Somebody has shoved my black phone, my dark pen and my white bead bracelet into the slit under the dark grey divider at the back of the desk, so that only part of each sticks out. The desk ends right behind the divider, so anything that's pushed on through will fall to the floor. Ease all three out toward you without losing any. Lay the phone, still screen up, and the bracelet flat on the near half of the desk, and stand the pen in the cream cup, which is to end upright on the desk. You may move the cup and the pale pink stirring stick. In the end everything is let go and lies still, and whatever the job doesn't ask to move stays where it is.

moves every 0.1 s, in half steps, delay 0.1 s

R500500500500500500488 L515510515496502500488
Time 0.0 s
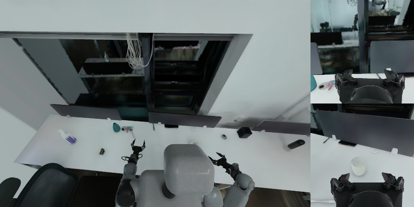C550 R630792342469557576593501537090e595771218 L464785375514524596599501485089e443769215

R500500500500500500488 L532520529492504497488
R500500500500500500468e520472474 L543524542490504495468
R500500500500500500475e527464464 L546530546490504495474e477532566
R498508494496498500483 L550530546490506497483e472530572
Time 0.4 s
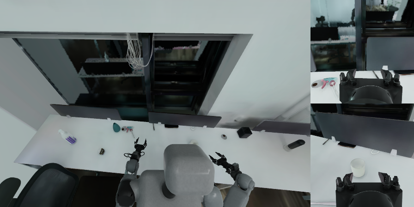C550 R630791343469556577593501537066e596769216 L471789381517529594599497483065e443774223

L534522529492506499500
R500498502502500500476e525464470 L534520531492504497476
R500498502502500500476e529456464 L541530539490504497476
R498506494496500500484 L550530546490504495484e490524573
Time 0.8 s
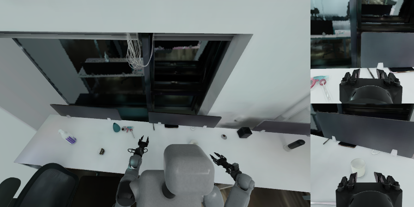C550 R630791343469555577593501537049e599765213 L477794387520534592598495480048e441778233

L532522531492502497500e474510554
R500498502502500500477 L532524531492506499476
R500498502502500500477e522466478 L541532539490506497477
R500500502500500500484e524466478 L548534546488506495484
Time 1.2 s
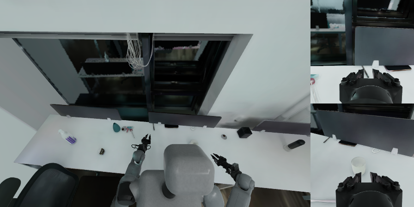C550 R630791342469556577593501537019e601762210 L486799395524540589597491478018e439782246

R498504496 L534524529492504497500e486506553
R500498502500500500491 L532524531494502498491e478500554
R500498502502502500492 L537534539492504499492
L546538546490506497500
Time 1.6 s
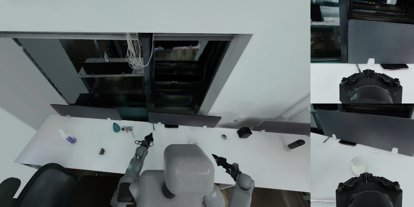C550 R630792342469557576593501537002e603759208 L494805402527544585596488476002e439784258

Re513480489 L530528528492504497500
Re517478489 L530530528492504497500e484496555
L537538537490504497500e482492569
L538540547492504501500
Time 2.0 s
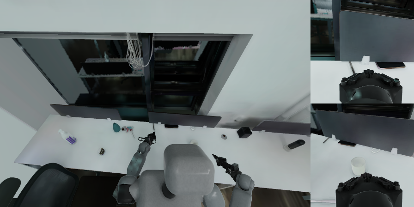C550 R630792342469557576593501537000e604757207 L502811409531549582595483474000e441785269

L526530530494502500500
L530532528492504497500e494490552
Re515484493 L535540537490504497500e491486567
Re515482493 L536542547492504499500
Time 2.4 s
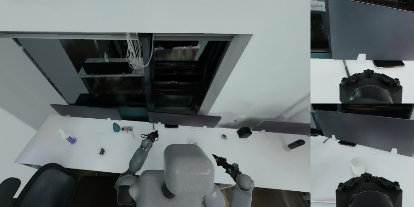C550 R630791342469556577593501537000e604756206 L509818416534553578594480472000e441784280

L524532528494502500500
L528532526492504499500
L535540537490504497500e503480566
L541540543490504497500e502474576
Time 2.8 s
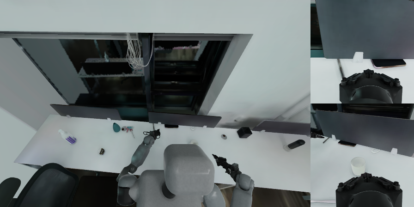C550 R630792342469556577593501537000e606754205 L515824423537556574593477471000e444782291

Re512484495 L520534530494504502500
Re515484493 L516528523496502500500
L522526522494502500500
L522522520494502500500e500478546
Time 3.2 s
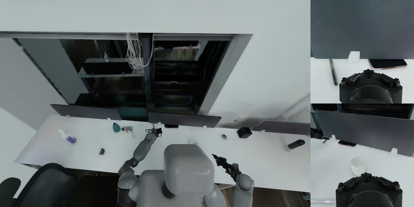C550 R630792342469556577593501537000e607753205 L520830429539558571592475470000e445779300

L517518517e490476543
L505518514498502502500
Re514484495 L505516510
Re514482495 L507510511
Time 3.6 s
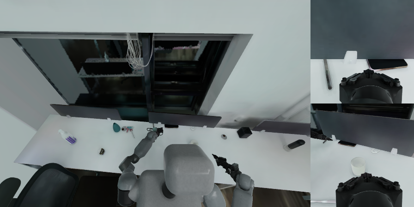C550 R630791342469556577593501537000e607752204 L524834433540560569592474470000e445775308

R500502498 L509508507498502500500e494484524
L507508507e490480527
L499506510
L502510506498500502500
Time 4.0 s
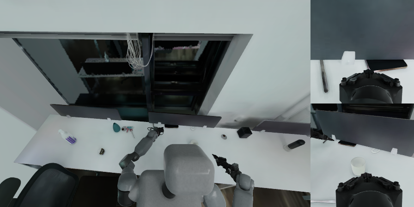C550 R630792342469556577593501537000e608751204 L526835435541561568591473469000e445773312

L504508504
Re512486497 L506502502e495490514
Re510486497 Le491490509
R500504496 L496502502
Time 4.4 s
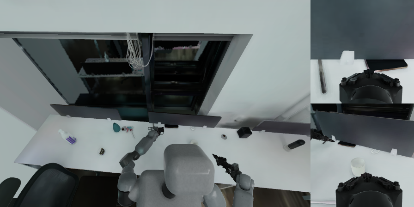C550 R630791342469556577593501537000e609749203 L527836435541561567591472469000e446772314

L496502502
hold
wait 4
R492506521498500502500
R483510541498500504500
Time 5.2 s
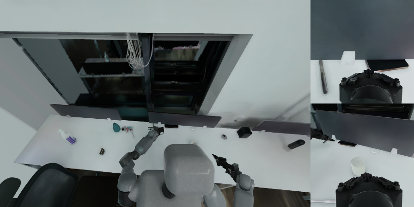C550 R630791342469556577593501537000e609749203 L526836435541561568591473469000e445771314

R473510560498498504500
R470512568498500504500
R470512572498500504500e546512548
R470512570498498504500e548508550
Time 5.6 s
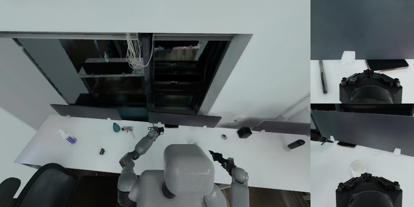C550 R625795354468558575593505535000e615753211 L526836435541561567591473469000e445771315

R468514568498498504500
R470512570498500506500
R468512570e541508560
R470510572498500504500e547500560
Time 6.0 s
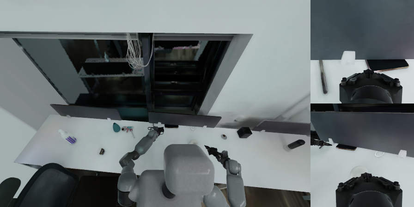C550 R620799367467558574593509535000e622756221 L526836435541561567591473469000e445771315

R468516568
R468516568498498504500
R466516568498500506500
R468516568498500506500e537498567
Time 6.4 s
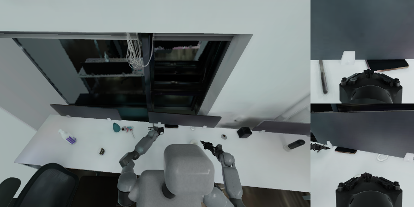C550 R614802378465559573593512534000e628758232 L526836435541561567591473469000e445771315

R466516568e541488566
R469524562496498502500
R465524563
R465522565498500504500e515504567
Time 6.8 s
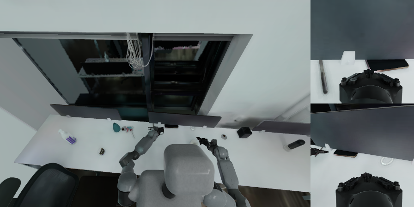C550 R607808392464560572593516534000e634759246 L526836435541561567591473469000e445771315

R465524563e517498566
R467526560498500502500
R463528559
R461528559500500504500e487520561
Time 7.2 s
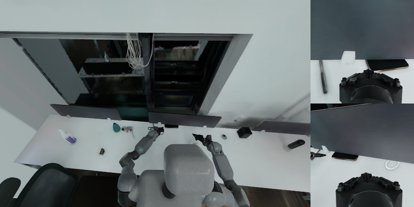C550 R601814404463560571593519533000e634761259 L526836435541561567591473469000e445771315

R459530557498500506500e483520561
R461532555
R457532557500502504500
R455534555
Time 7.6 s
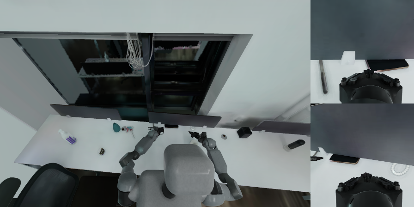C550 R594820413462561570592521532000e631765269 L526836435541561567591473469000e445771315

R455532555498500504500
R455534555498500506500e437538557
R460528553e432540551
R467518535500502506500
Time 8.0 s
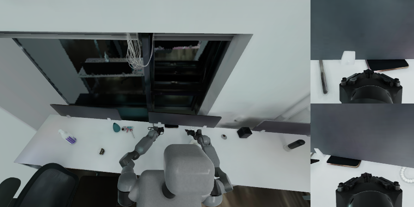C550 R586829424461561569592523532000e622771280 L526836435541561567591473469000e445771315

R473510530
R480512528500500502500
R478514526e454520528
R482510523498500502500e448522522
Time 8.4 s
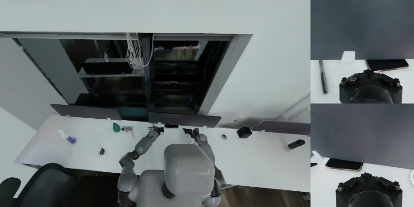C550 R582833430460561569592524531000e614775286 L526836435541561567591473469000e445771315

R480506520500502506500
R485502517
R493504513
R493502511e469510512
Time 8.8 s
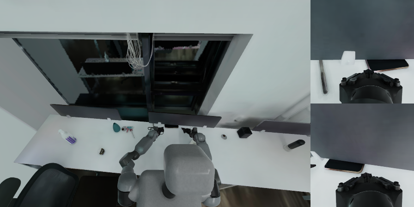C550 R579835433460560569592526531000e608777289 L526836435541561567591473469000e445771315

R491502511e465512511
R487500511500502504500
R491500511
R495500508
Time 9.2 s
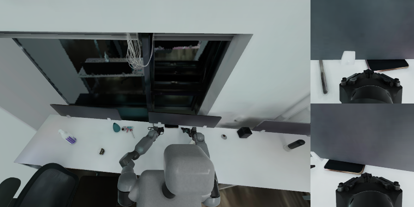C550 R577836434460560569591526531000e604779291 L526836435541561567591473469000e445771315

R500498506e483504507
R500498504e484504505
R498494504
R498496502
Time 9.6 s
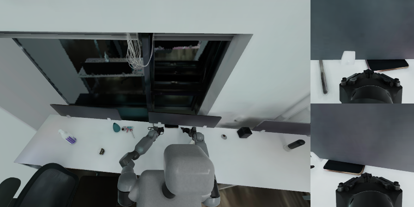C550 R577837435460561569592526531000e602779292 L526836435541561567591473469000e445771315

R500496502
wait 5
R498500504 L500502502
R495502508 L502502506
R493504509 L503502508
R494506505 L505502506
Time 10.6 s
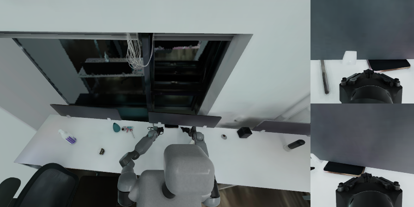C550 R577836436460560569591527530000e601779293 L525837436540562568591473470000e445771315

R493506507e477504510 L507502507e497486518
R495508508e475504512 L507504509e496484522
R493504511 L503502512
R495504508 L499504508
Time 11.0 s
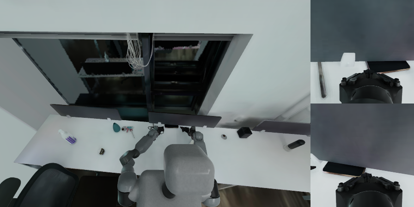C550 R576837438460560569591526531000e598780294 L526837438541561568591473469000e445769318

R497504508 L507504507
R495506508 L511504507
R495508510 L509504509
R495508508 L508504505e501488514
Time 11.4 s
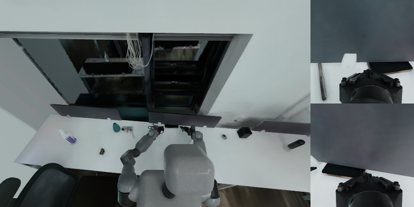C550 R575837439460560569591527530000e597780296 L527838440541562568591473470000e447768320

R496508506e483502509 L506504504e499486516
R496510506e481502509 L504506506
R493508507 L501508508
R496510506 L506508504
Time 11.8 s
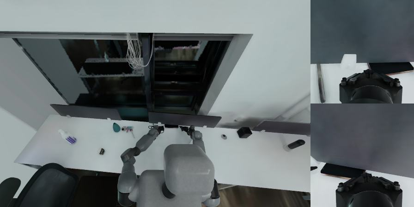C550 R574839441460560569591526531000e594780298 L527839441540562568591473470000e447766322

R500510504 L508508505
R500508502 L504506502
R500508500 L506504500
R498508500 L506506498
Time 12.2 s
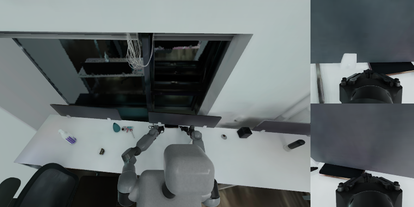C550 R574840441460560569591527530000e594779299 L527841442540562568591473470000e449766323

R498512500 L506506498
R498512500 L504508498e499492508
R498510498 L504508498e497490510
R496510498 L500506500
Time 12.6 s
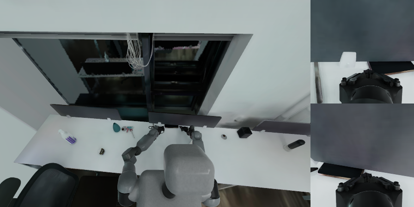C550 R575841442460560569592527530000e594779299 L528842442541561568591473470000e449765323

R496510498 L498506500
R498510498 L500506500
R498508500e490502503 L504504500
R498506498e490502503 L504502498
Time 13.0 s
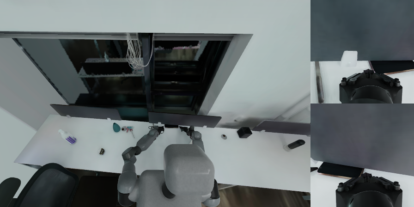C550 R574842442460560569591527530000e593779299 L527843442541561568591473470000e449765324

R498506498 L504502496
R500504498 L504502496
R500504498 L504502498
R500504498 L504500498
R500504498
R500504498
R500504498
R500500500 L500500500
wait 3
R498500500 L502500500
R496500500 L506500500
R494500500 L506500500
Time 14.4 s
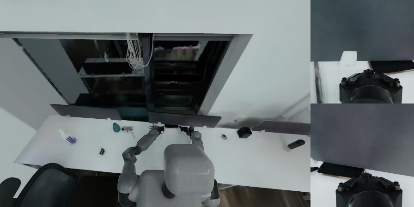C550 R574842442459560569591527531000e592779300 L528843442541561568591473469000e449764324

R494500500 L504500500
R492500499 L502500502
R494500500
R494500500 L502500502
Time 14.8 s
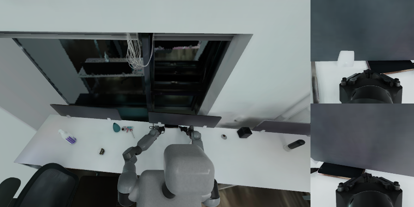C550 R573842442460560569591527530000e592780300 L530843442541561567591473469000e450764324

R494500500
R494500500 Le497492508
R496500500 Le495492508
hold
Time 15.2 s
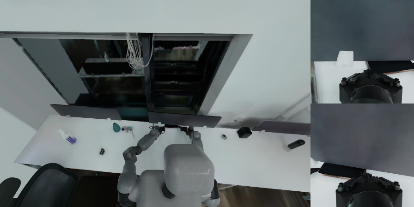C550 R573842442460560569592527530000e591780300 L530843442541561567591473469000e450764325

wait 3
R496500500 L500500502
R496500500 L502498500
R496500500
R496500500 L504500500
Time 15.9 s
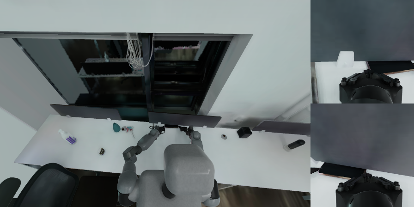C550 R573842442460560569592526530000e591780300 L530843442541561568591473469000e450764325

L504500500
L504500498
L506498498
L504500498
L504500498
L504500498
L504500498
hold
R496498500 L506498498
R494498500 L508498499
R492498495 L508498495
R491498493 L511498493
R489498487 L507498485
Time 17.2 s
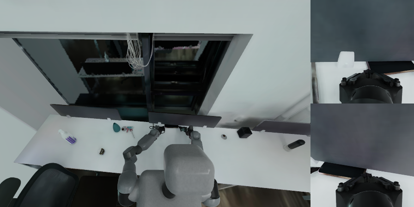C550 R572842442460561569592526530000e591780299 L530843442540562568592474470000e450764325

R487498481 L506498476
R484498471 L505498466
R483498464 L503498460
R481498460 L502498456
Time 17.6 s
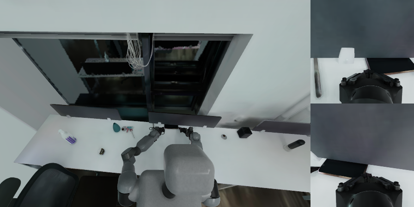C550 R571842437461561569592525530000e591782295 L528843438539562568592474470000e446765323

R481498462 L499498458
R482498472 L503498466
R484498477 L504498472
R484498479 L504498474e481498492
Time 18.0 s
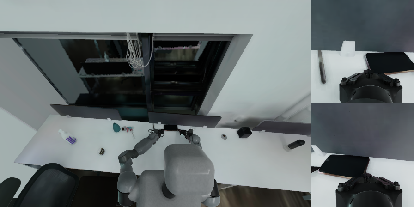C550 R569842431461561569592525530000e590784288 L527843432539562568592474470000e441767319

R484498481 L504498476e482498495
R485498485e511502483 L506498480
R487498489e513500487 L507498485
R489498489 L507498485
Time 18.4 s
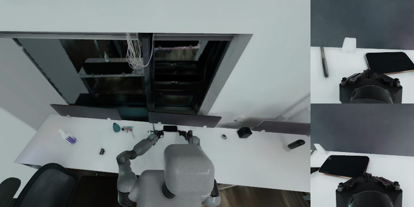C550 R568842428461560569592526529000e590785284 L525843429539562568592474470000e438767317

R487498489 L507498483
R487498487 L507498483
R487498489 L507498485
R489498493 L507498489
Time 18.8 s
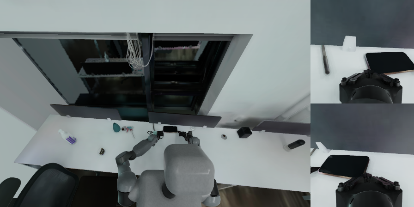C550 R567842426461561569592526530000e591785282 L525843427540562568592474470000e436767316

R490498497 L509498493
R490498497 L508498495
R490498499 L508498495
R490498499 L508498495
R490498499 L508498495
R490498499 L508498495
R490498499 L508498495
R485498489 L507498485
R478496480 L504498476
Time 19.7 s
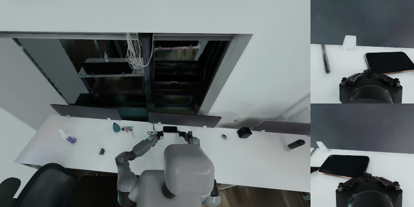C550 R567842425461561569592525530000e591785281 L524843426540562568592474470000e435767315

R471498462 L497496460
R466498449 L492496445
R463498439 L489498433
R461498433e503504432 L488496427
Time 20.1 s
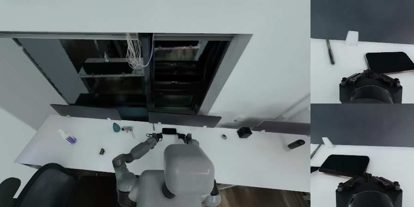C550 R564842418461561569592525530000e590787274 L521843419539562568592474470000e430768310

R470498449e510500449 L495496443
R472498446 L497498444e475508460
R469498435 L496498431e470508449
R469498439 L495496437
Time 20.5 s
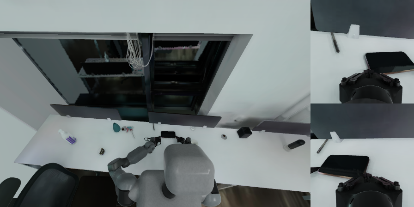C550 R560842407461561569592525529000e590787263 L517843407539562568592474470000e422768302

R469498439496496504500e514492451 L495496437
R467498431494496505500e520488449 L494498429
R471498441496494504500 L497498438
R475498440496496504500 L501498434
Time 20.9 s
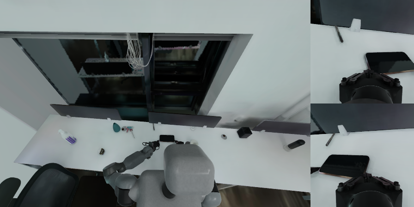C550 R556842395460562568592527529000e591786252 L513843396539562568592474471000e416768294

R474498430494496504500 L500496426
R477498438494496504500e521484458 L503498434
R479498438494496505500e525482458 L505498434e483500457
R476498430494494504500 L502498426e480498450
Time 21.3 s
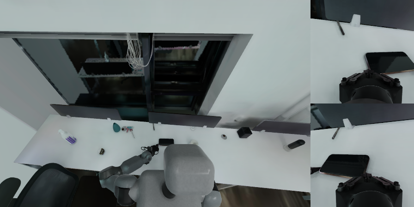C550 R553843383459564565591530529000e593783243 L511843384539561569592475470000e410766287

R475498438496496504500 L501496434
R477498438494496504500 L503498434
R477498432494496505500e526474456 L504498428
R482498446496496506500e531476468 L509498443
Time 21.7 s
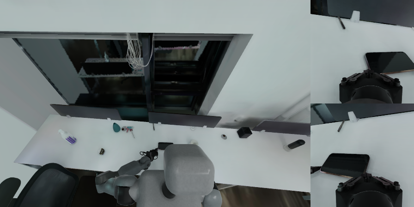C550 R551843372457566562590531529000e595780235 L508843372539561569592475471000e407765280

R484498453496494504500 L510498449
R482498454496496504500 L506498450
R480498454496496504500 L506498452
R482498468e521484486 L511498467
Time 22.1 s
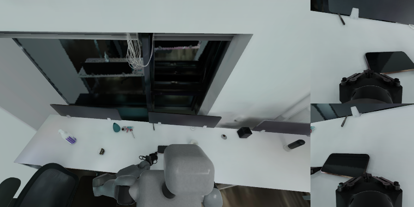C550 R550843363456567560590533529000e599776229 L507843364539561569592475470000e404763275

R486498475e525484490 L513498469e500502480
R484498475 L511498469e498500480
R482498474496496504500 L508498473
R482498476496496504500 L508498477
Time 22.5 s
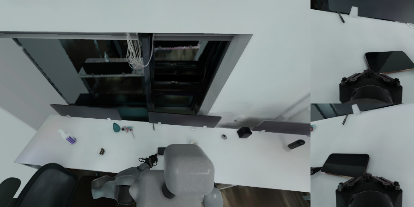C550 R550843359456567559590533529000e602773226 L507843359539561568592474470000e403763272

R484498481 L510498479
R483498483e518488495 L510498479
R485498483e520488498 L512498479
R484498481 L510498479
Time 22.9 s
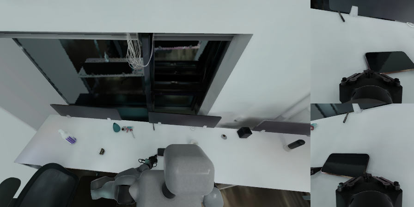C550 R550843357456568558590534529000e603772225 L507843357539561568592474470000e402762271

R483498483 L510498481
R483498487 L509498485
R485498491 L511498489
R485498493 L511498491
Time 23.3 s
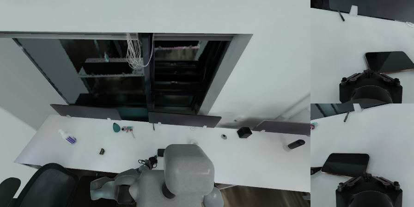C550 R550843355455568558590534529000e604771224 L507843356539561568592474470000e402762271

R485498493 L511498491
R485498493 L511498491
R485498493 L511498491
R485498493 L511498491
R485498493 L511498491
R494498496 L498498494
R506498498 L488498495
R516490501 L482490499
R530482504 L476484502
R535466511e540482507 L471468508
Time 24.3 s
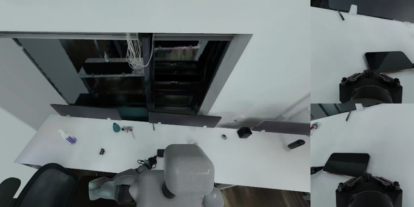C550 R549842354452568556588537530000e606770224 L505842354541562567591473469000e399759270

R535454513e545480510 L471458510
R533438517 L477440512
R533428519 L477428516
R523448518e557474519 L485450515
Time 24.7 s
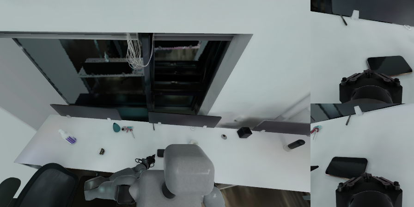C550 R554833354452568556588538530000e612767224 L501833355541562567591472469000e395754270

R517480511e539482515 L493480511e496496494
R510496505 L494498505
R507496507 L494498505
R507494507 L494498504
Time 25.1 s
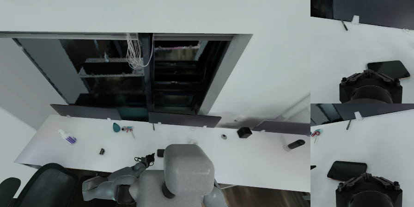C550 R555829356453568557588537530000e618764226 L500829356541562567591473469000e393752269

R507494507 L494498504
R505496506 L494500504
R504496504 L496500504
R504498504
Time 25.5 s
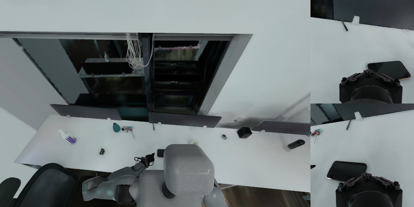C550 R556829356453568557588536530000e618764226 L500829356541561567591473469000e393752269

R504498502
hold
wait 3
R513488511
R526474522500500496500
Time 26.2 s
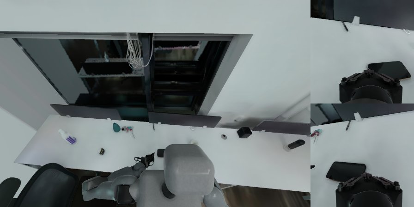C550 R557828356453568557588536530000e620763227 L500829357541561568591473469000e393752269

R553454544505502490500e571466546
R566442553507500487500
R576438558507500485500
R573436560507502487500e578442558
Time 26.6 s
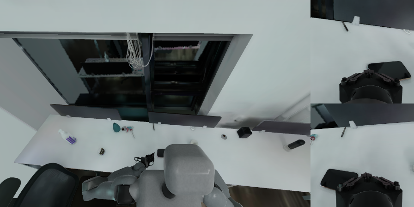C550 R566820364458569559591531529000e630758234 L500829357541561568591473469000e393752269

R566448553505500486500e568444554
R558460549505498486500
R555468545505500488500
R554476547505502490500e541456541
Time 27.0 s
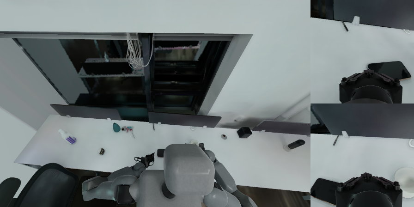C550 R578810375463569562593523530000e641749243 L500829357541561568591473469000e393752269

R556482549503502490500e544446546
R561488545503502488500
R558492549503502490500
R556500551503502492500e530456547
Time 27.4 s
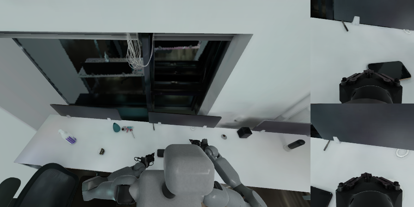C550 R588806383468569564594517529000e647742250 L500829357541561568591473469000e393752269

R556504553503502492500e532446551
R558512549501500488500
R556514551503500490500
R554514553505502492500
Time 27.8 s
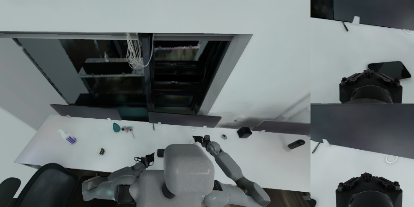C550 R599806394472570566595511529000e651736260 L500829357541561568591473469000e393752269

R550522554503502492500
R544528554503502492500
R540530553502502494500
R532538551e466562527
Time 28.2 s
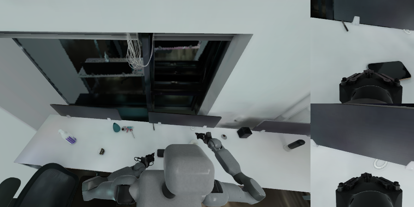C550 R609811405477570568596504528000e649740266 L500829357541561568591473469000e393752269

R528546552502502498500e458574529
R520550550
R512554547
R512558545500502498500e453560536
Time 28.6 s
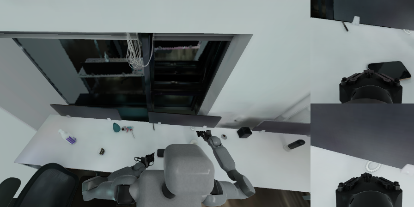C550 R615819415479569569596502528000e643751272 L500829357541561568591473469000e393752269

R509556539e447562532
R496536526
R500528522
R502528522e464534517
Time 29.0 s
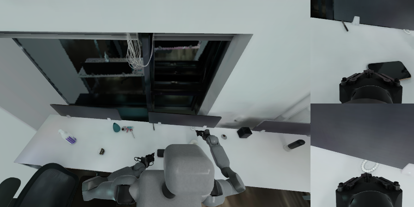C550 R618828421480569570596501527000e636759278 L500829357541561568591473469000e393752269

R503534518e459540517
R497524518502502502500
R499518514
R501516510
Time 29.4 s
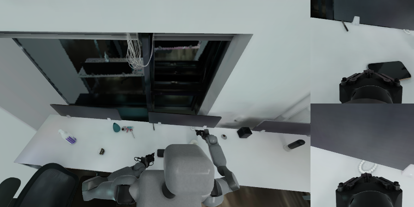C550 R618832424480569570596500527000e631764281 L500829357541561568591473469000e393752269

R499516508e465530509
R498516506e457536507
R493512507
R496516504
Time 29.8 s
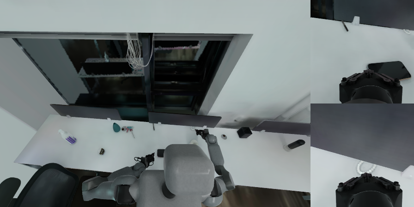C550 R619835427480568570596499527000e625768283 L500829357541561568591473469000e393752269

R500512506
R498508504e471520508
R496506502e472520504
R494504502
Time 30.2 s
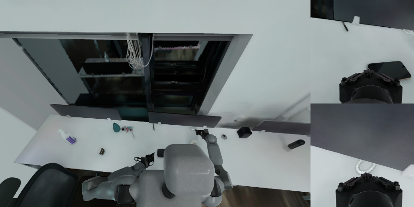C550 R620836427481569570596499528000e623770284 L500829357541561568591473469000e393752269

R496506498
R498506498
R498506498
R500504498
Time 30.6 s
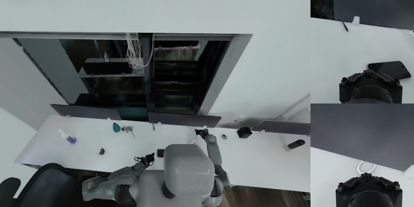C550 R619836428480568570596500527000e621771284 L500829357541561568591473469000e393752269

hold
hold
R497504510498500498500
R496508520496500498500
R489510537494500500500
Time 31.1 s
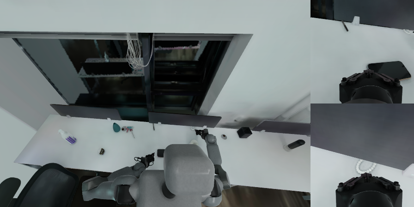C550 R619837428481569569596500527000e620771286 L500829357541561568591473469000e393752269

R488512547494500500500e459506565
R489512541e453510554
R485514533498502502500
R493516515
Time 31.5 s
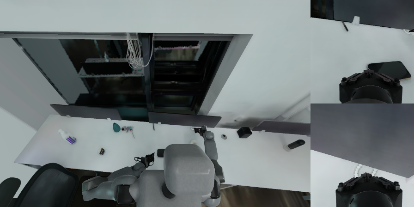C550 R618840435482572567596499527000e615772294 L500829357541561568591473469000e393752269

R495510508
R503506490e479516492
R508504477e482520480
R511502459
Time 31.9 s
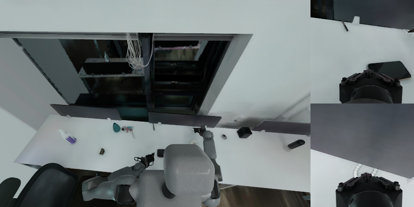C550 R618842435482573566596499527000e612773296 L500829357541561568591473469000e393752269

R517502443
R526502432
R530502426
R527502436
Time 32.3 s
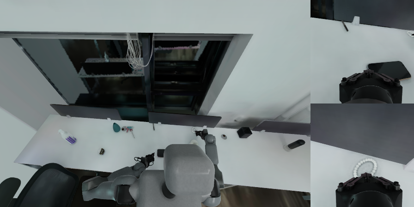C550 R621842425482572567596500527000e613776286 L500829357541561568591473469000e393752269

R525502436
R526502430
R528504424
R530502424e507500432
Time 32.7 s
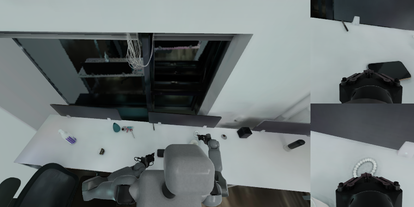C550 R625842412482572567596500526000e616776273 L500829357541561568591473469000e393752269

R528502424e505498432
R528502426
R524502428
R528502426
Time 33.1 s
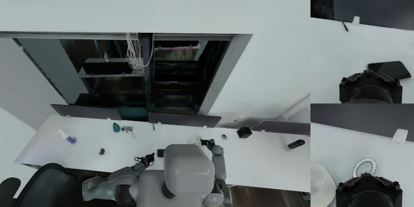C550 R630842398482572567596500526000e617775260 L500829357541561568591473469000e393752269

R528502426
R526502424
R526502424
R526502426
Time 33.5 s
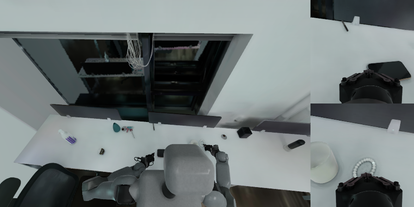C550 R635842384482572567596500526000e618773247 L500829357541561568591473469000e393752269

R526502426
R524502426
R522502426
R524502426
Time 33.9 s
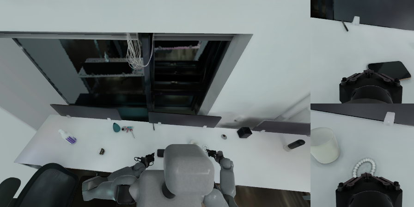C550 R641842369482572566596500527000e618769236 L500829357541561568591473469000e393752269

R524502426
R522502432
R514502455
R511502463
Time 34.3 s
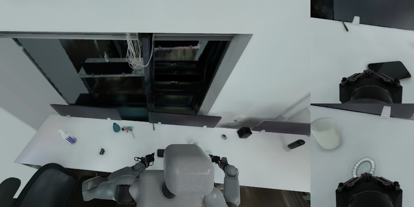C550 R645843356482573566596500527000e617765227 L500829357541561568591473469000e393752269

R509502465
R509502465
R506502470
R506502476
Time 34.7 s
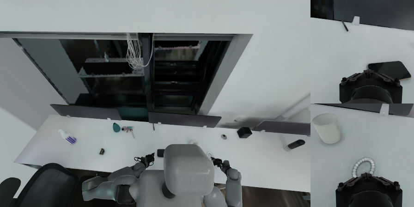C550 R647843351482572567596500527000e616763223 L500829357541561568591473469000e393752269

R505502482
R503502484
R503502486
R503500486
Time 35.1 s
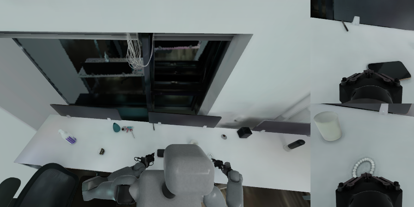C550 R648843347482573566596499527000e616761221 L500829357541561568591473469000e393752269

R503500486
R503502488
R501502492
R500500496
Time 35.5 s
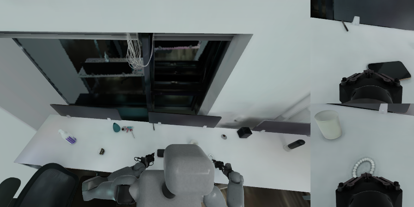C550 R649843345482573566596500527000e616761219 L500829357541561568591473469000e393752269

hold
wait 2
R496496502 L500498520502496502514
R494492505 L499496542504490504509
R491480511 L501492564505486506520
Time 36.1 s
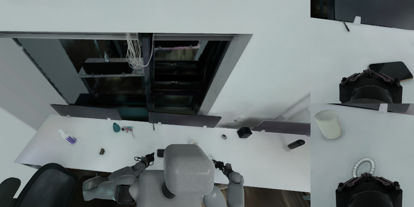C550 R649842344482573566596500526000e616760219 L499829359539562569592475471005e395753270

R491468515 L502494572505486508514
R493464517 L502492570505486506510
R499454508 L500494570505486506517
R502442498 L500496572505486506515
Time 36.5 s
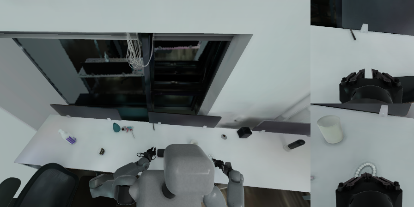C550 R647837346482573566597500526000e616760218 L499828373528561574596481480023e402761275

R506440495 L500496570505486506511e551542520
R507452489502498500529 L498500570503486508511e555542520
R509462485502498500529 L500506572504484506508
R511468483500500498524 L500504572505486506506
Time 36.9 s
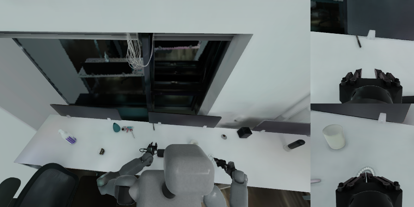C550 R648828344481572566596501526014e616757215 L499828386517560578598487489040e412769280

R509466483500500498537 L498510570505488506500
R508466481502500500531 L498512572505486506500
R508470481500500500522 L497514568504486506500
R508472481500500500536e506474480 L500514568504488506500
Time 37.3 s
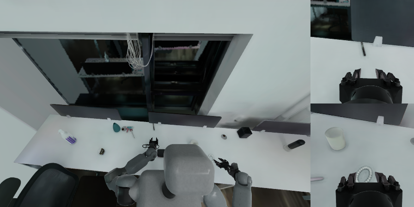C550 R650822340482572566596500526054e616754212 L499830399508558581600491497043e421774286

R508470481502498498531e506472480 L496516570503488508500
R510472481500498498522 L499514562504488506500e558516529
R505480490500500500506 L499510538502492504500e539512513
R502490498 L500512530500494502500
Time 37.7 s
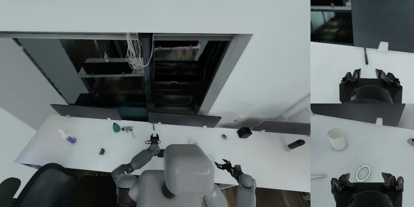C550 R652817336482572566596501526089e617749209 L499832413497555583600496506043e432777294

R498496502 L499508534502494504500
R498496504 L501504534504494504500
R498496504 L500506526
R498496504e510488497 L500506520500496502500
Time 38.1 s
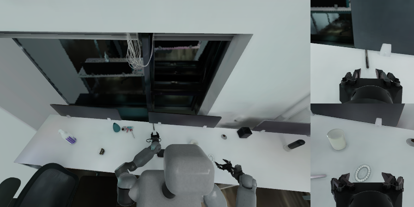C550 R652816335482572566597500526089e617749208 L498834419493554584600498509043e437778297

Re510486497 L503502516
L505500514502498500500
L501500512
L505502512502498500500
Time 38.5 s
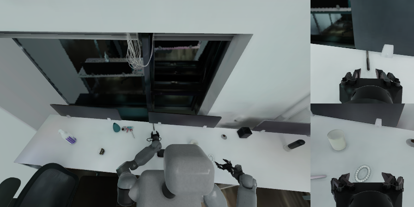C550 R652816336482572567597500526089e617748208 L498835422490554584599499512043e440778299

L505500512
L505500510500498500500
Re508488497 L503500508
Re508488497 L506498504e501496510
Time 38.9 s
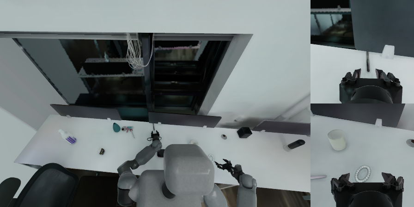C550 R652816336482572567597500526089e618747208 L498836424489554584599500513043e442778301

hold
hold
hold
hold
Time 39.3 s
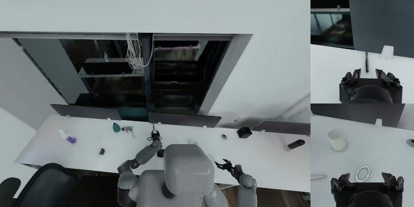C550 R652816336482572567596500526089e619746208 L498836424489554584599499513043e442778302

L497508518500500500496
L493516532
L496514526
L498514520500498500494
L501514518500498500495
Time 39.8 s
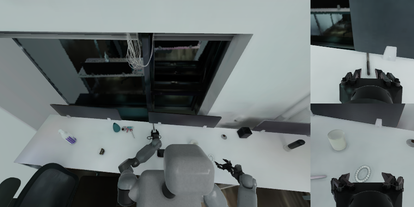C550 R652816336482572567596500526089e619746208 L497838429489553584599500514040e443777304

L499512518
L499508516
L501504512e499490516
L503506510e499490516
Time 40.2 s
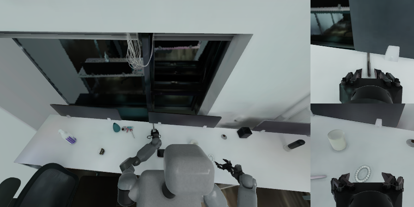C550 R652816336482572567596500526089e619746208 L496841432488554584599500514036e446776307

L499508510
L499514508
L504510506
L506504504
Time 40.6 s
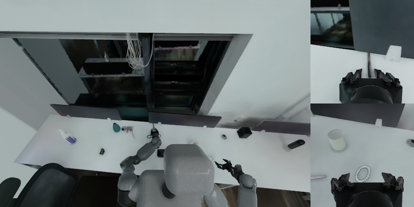C550 R652816336482572567596500526089e619746208 L496842434488553584599500515036e446775309

L504502500
L506502498
L506502498
L506502498
L504502498
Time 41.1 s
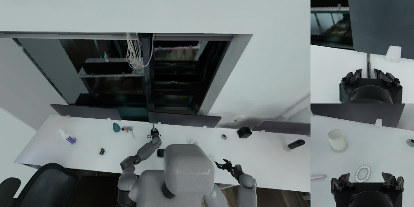C550 R652816336482572567596500526089e619746208 L496842435488553584599500515036e446775309

hold
L502502498500500500464
L502502498500500500464
L498502500500500500476
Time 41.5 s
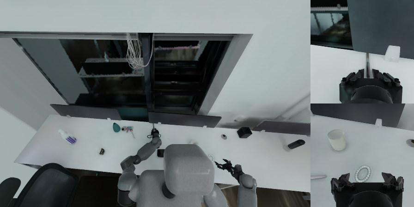C550 R652816336482572567596500526089e619746208 L497842434488553584599500514017e447775309

L498500500500500500491
L498500500500500500491
L498500500500500500491
L501500484
L503500468
L508500446
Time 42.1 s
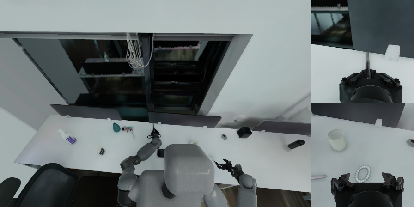C550 R652816336482572567596500526089e619746208 L497842433488553584599500514010e446775309

L511500433
L512500451
L512500451
L511500437
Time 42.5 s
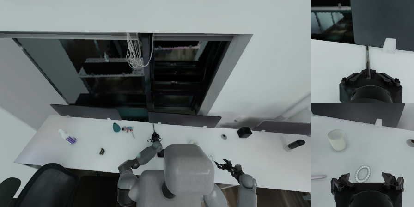C550 R652816336482572567596500526089e619746208 L498842422488553584599500514010e442778302

L512500451
L514498451
L511496439
L514498453
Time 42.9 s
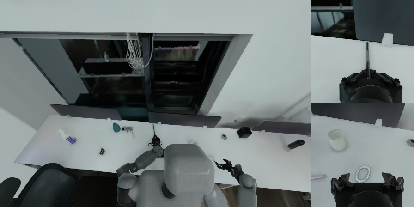C550 R652816336482572567596500526089e619746208 L499842411488553584599500515010e440779296

L541472465491498485491
L563448465482492474491
L589428465481492466491
L593424467481492466491
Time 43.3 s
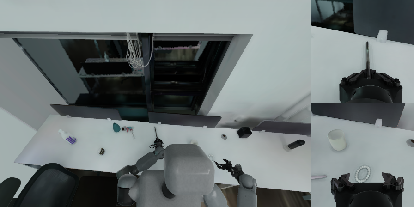C550 R652816336482572567596500526089e619746208 L508837402492562578598491518010e441781292

L583424471480490468491
L585424471482490468491
L581428470483492466491
L577430470481492466491
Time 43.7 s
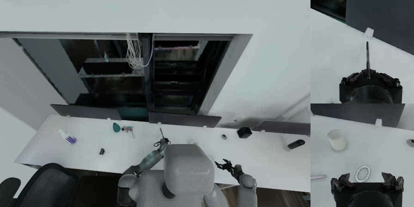C550 R652816336482572567596500526089e619746208 L526824395503574567592472527010e452783293

L568432475480490468491e542496523
L570432478480490468491e535490535
L564432481480492470491
L568430479480492468491
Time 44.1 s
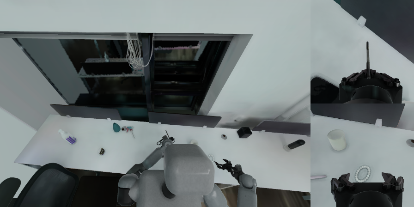C550 R652816336482572567596500526089e619746208 L541812388517582554582458539010e460783296

L566434479480490468491e534488531
L568436479480490468491e504476554
L557444485482490472491
L549456484482492472491
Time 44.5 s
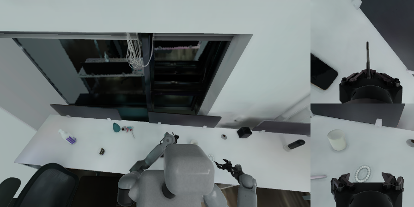C550 R652816336482572567596500526089e619746208 L555800382533584543567447552010e466781302

L547462484480492470491
L552462482478490468491e505492514
L552466482478490470491e494490520
L547470486480490472491
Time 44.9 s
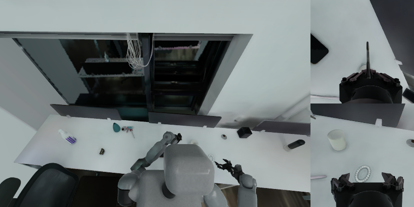C550 R652816336482572567596500526089e619746208 L565793378548581533553443563010e468779305

L549476484480490470491
L550480480480490470491e494502498
L546488480478492470491e491504493
L541494483478492472491
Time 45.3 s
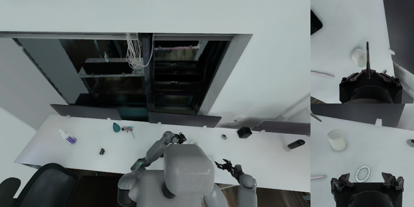C550 R652816336482572567596500526089e619746208 L577787373565572524534444576010e468779305

L535500485480490474491
L535498485484492477491e495508484
L527500488486494481491e486504495
L510504495493498491491
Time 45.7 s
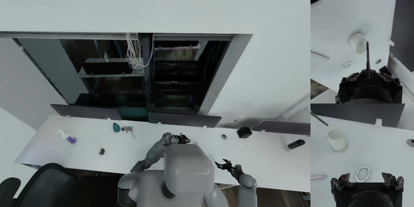C550 R652816336482572567596500526089e619746208 L585785370577561519519450585010e468781301

L510502497495498494491
L514500495495496492491e483496509
L515500493493496491491e475494514
L508502495495498494491
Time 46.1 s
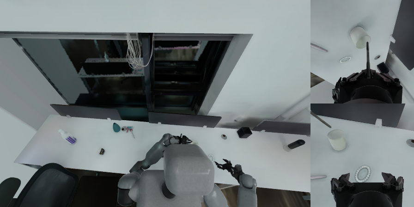C550 R652816336482572567596500526089e619746208 L588786368580557517514454588010e466781300

L512498495495498492491
L514500495493498491491
L512498497495498494491e492498503
L504498500e487496509
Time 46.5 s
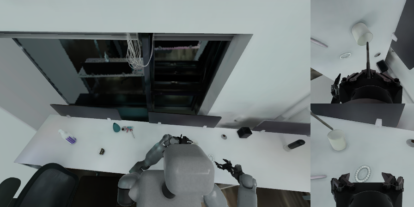C550 R652816336482572567596500526089e619746208 L591786367583553516510457590010e465782300

hold
hold
hold
L502512504
L504524504
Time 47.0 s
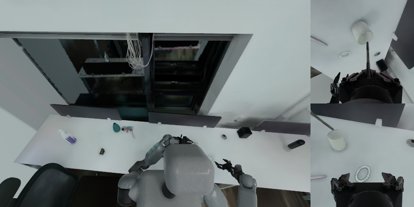C550 R652816336482572567596500526089e619746208 L591786367584553516510457590010e464781300

L508544505
L510558505
L512560505
L512552505
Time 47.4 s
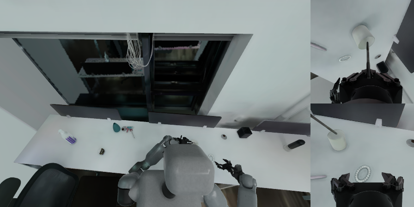C550 R652816336482572567596500526089e619746208 L592794368583553516509457590010e464782299

L508528503
L506524502
L510524505e498498506
L510528503e497498508
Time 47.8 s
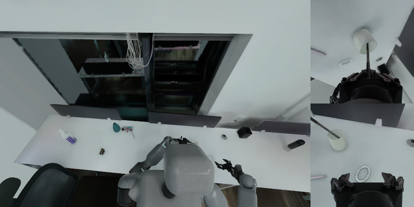C550 R652816336482572567596500526089e619746208 L594801369583553516509457590010e465782298

L504518502
L502514504
L504514504
L504514502
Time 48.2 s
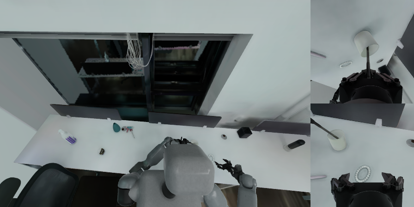C550 R652816336482572567596500526089e619746208 L595805370583553516510457590010e465782299

L506512502
L506512502
L506514502
L506506500
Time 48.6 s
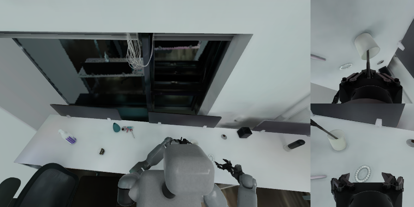C550 R652816336482572567596500526089e619746208 L595808371583553516510457590010e466782299

L504500498
L504498498
L504498500
L504498500
L502496498
L502498500
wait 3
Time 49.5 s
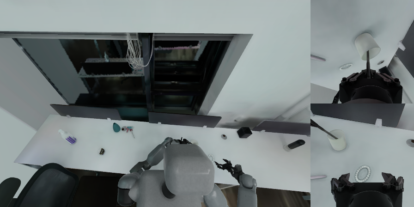C550 R652816336482572567596500526089e619746208 L596809371583553516510458590010e466782299

hold
L500500500500500500540
L500500500500500500540
L500500500500500500534
L500500500500500500515
hold
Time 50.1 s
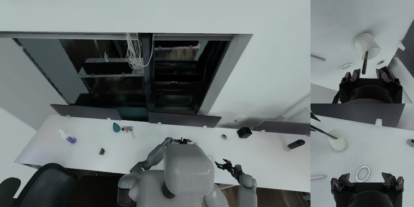C550 R652816336482572567596500526089e619746208 L596809371583553516510458590047e466782299

hold
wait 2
L490490497
L480480496
L462468493
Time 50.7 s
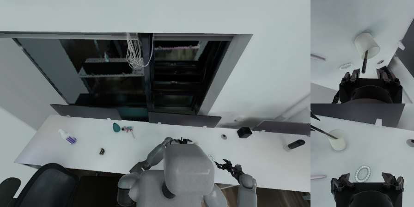C550 R652816336482572567596500526089e619746208 L595807371583553516510457590049e465782299

L451460490
L449454490
L451450490
L470470494
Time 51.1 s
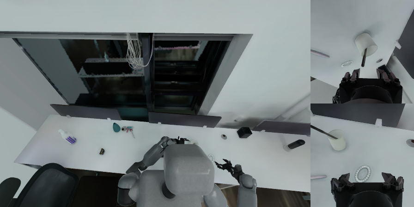C550 R652816336482572567596500526089e619746208 L586799369583553516510458590049e459782298

L490490499e499504490
Le505504490
hold
hold
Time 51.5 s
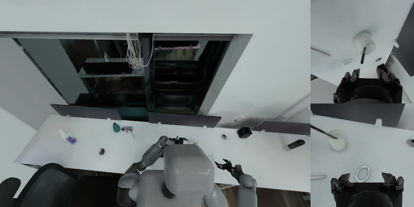C550 R652816336482572567596500526089e619746208 L584797369583553516510457590049e457782297

hold
hold
hold
hold
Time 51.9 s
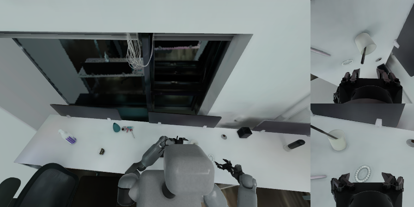C550 R652816336482572567596500526089e619746208 L584797369583553516510457590049e457782297

hold
hold
hold
hold
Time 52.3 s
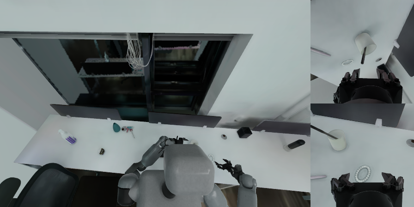C550 R652816336482572567596500526089e619746208 L584797368583553516510457590049e457782297

hold
hold
hold
hold
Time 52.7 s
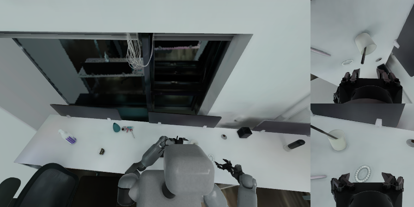C550 R652816336482572567596500526089e619746208 L584797368583553516510457590049e457782297

done
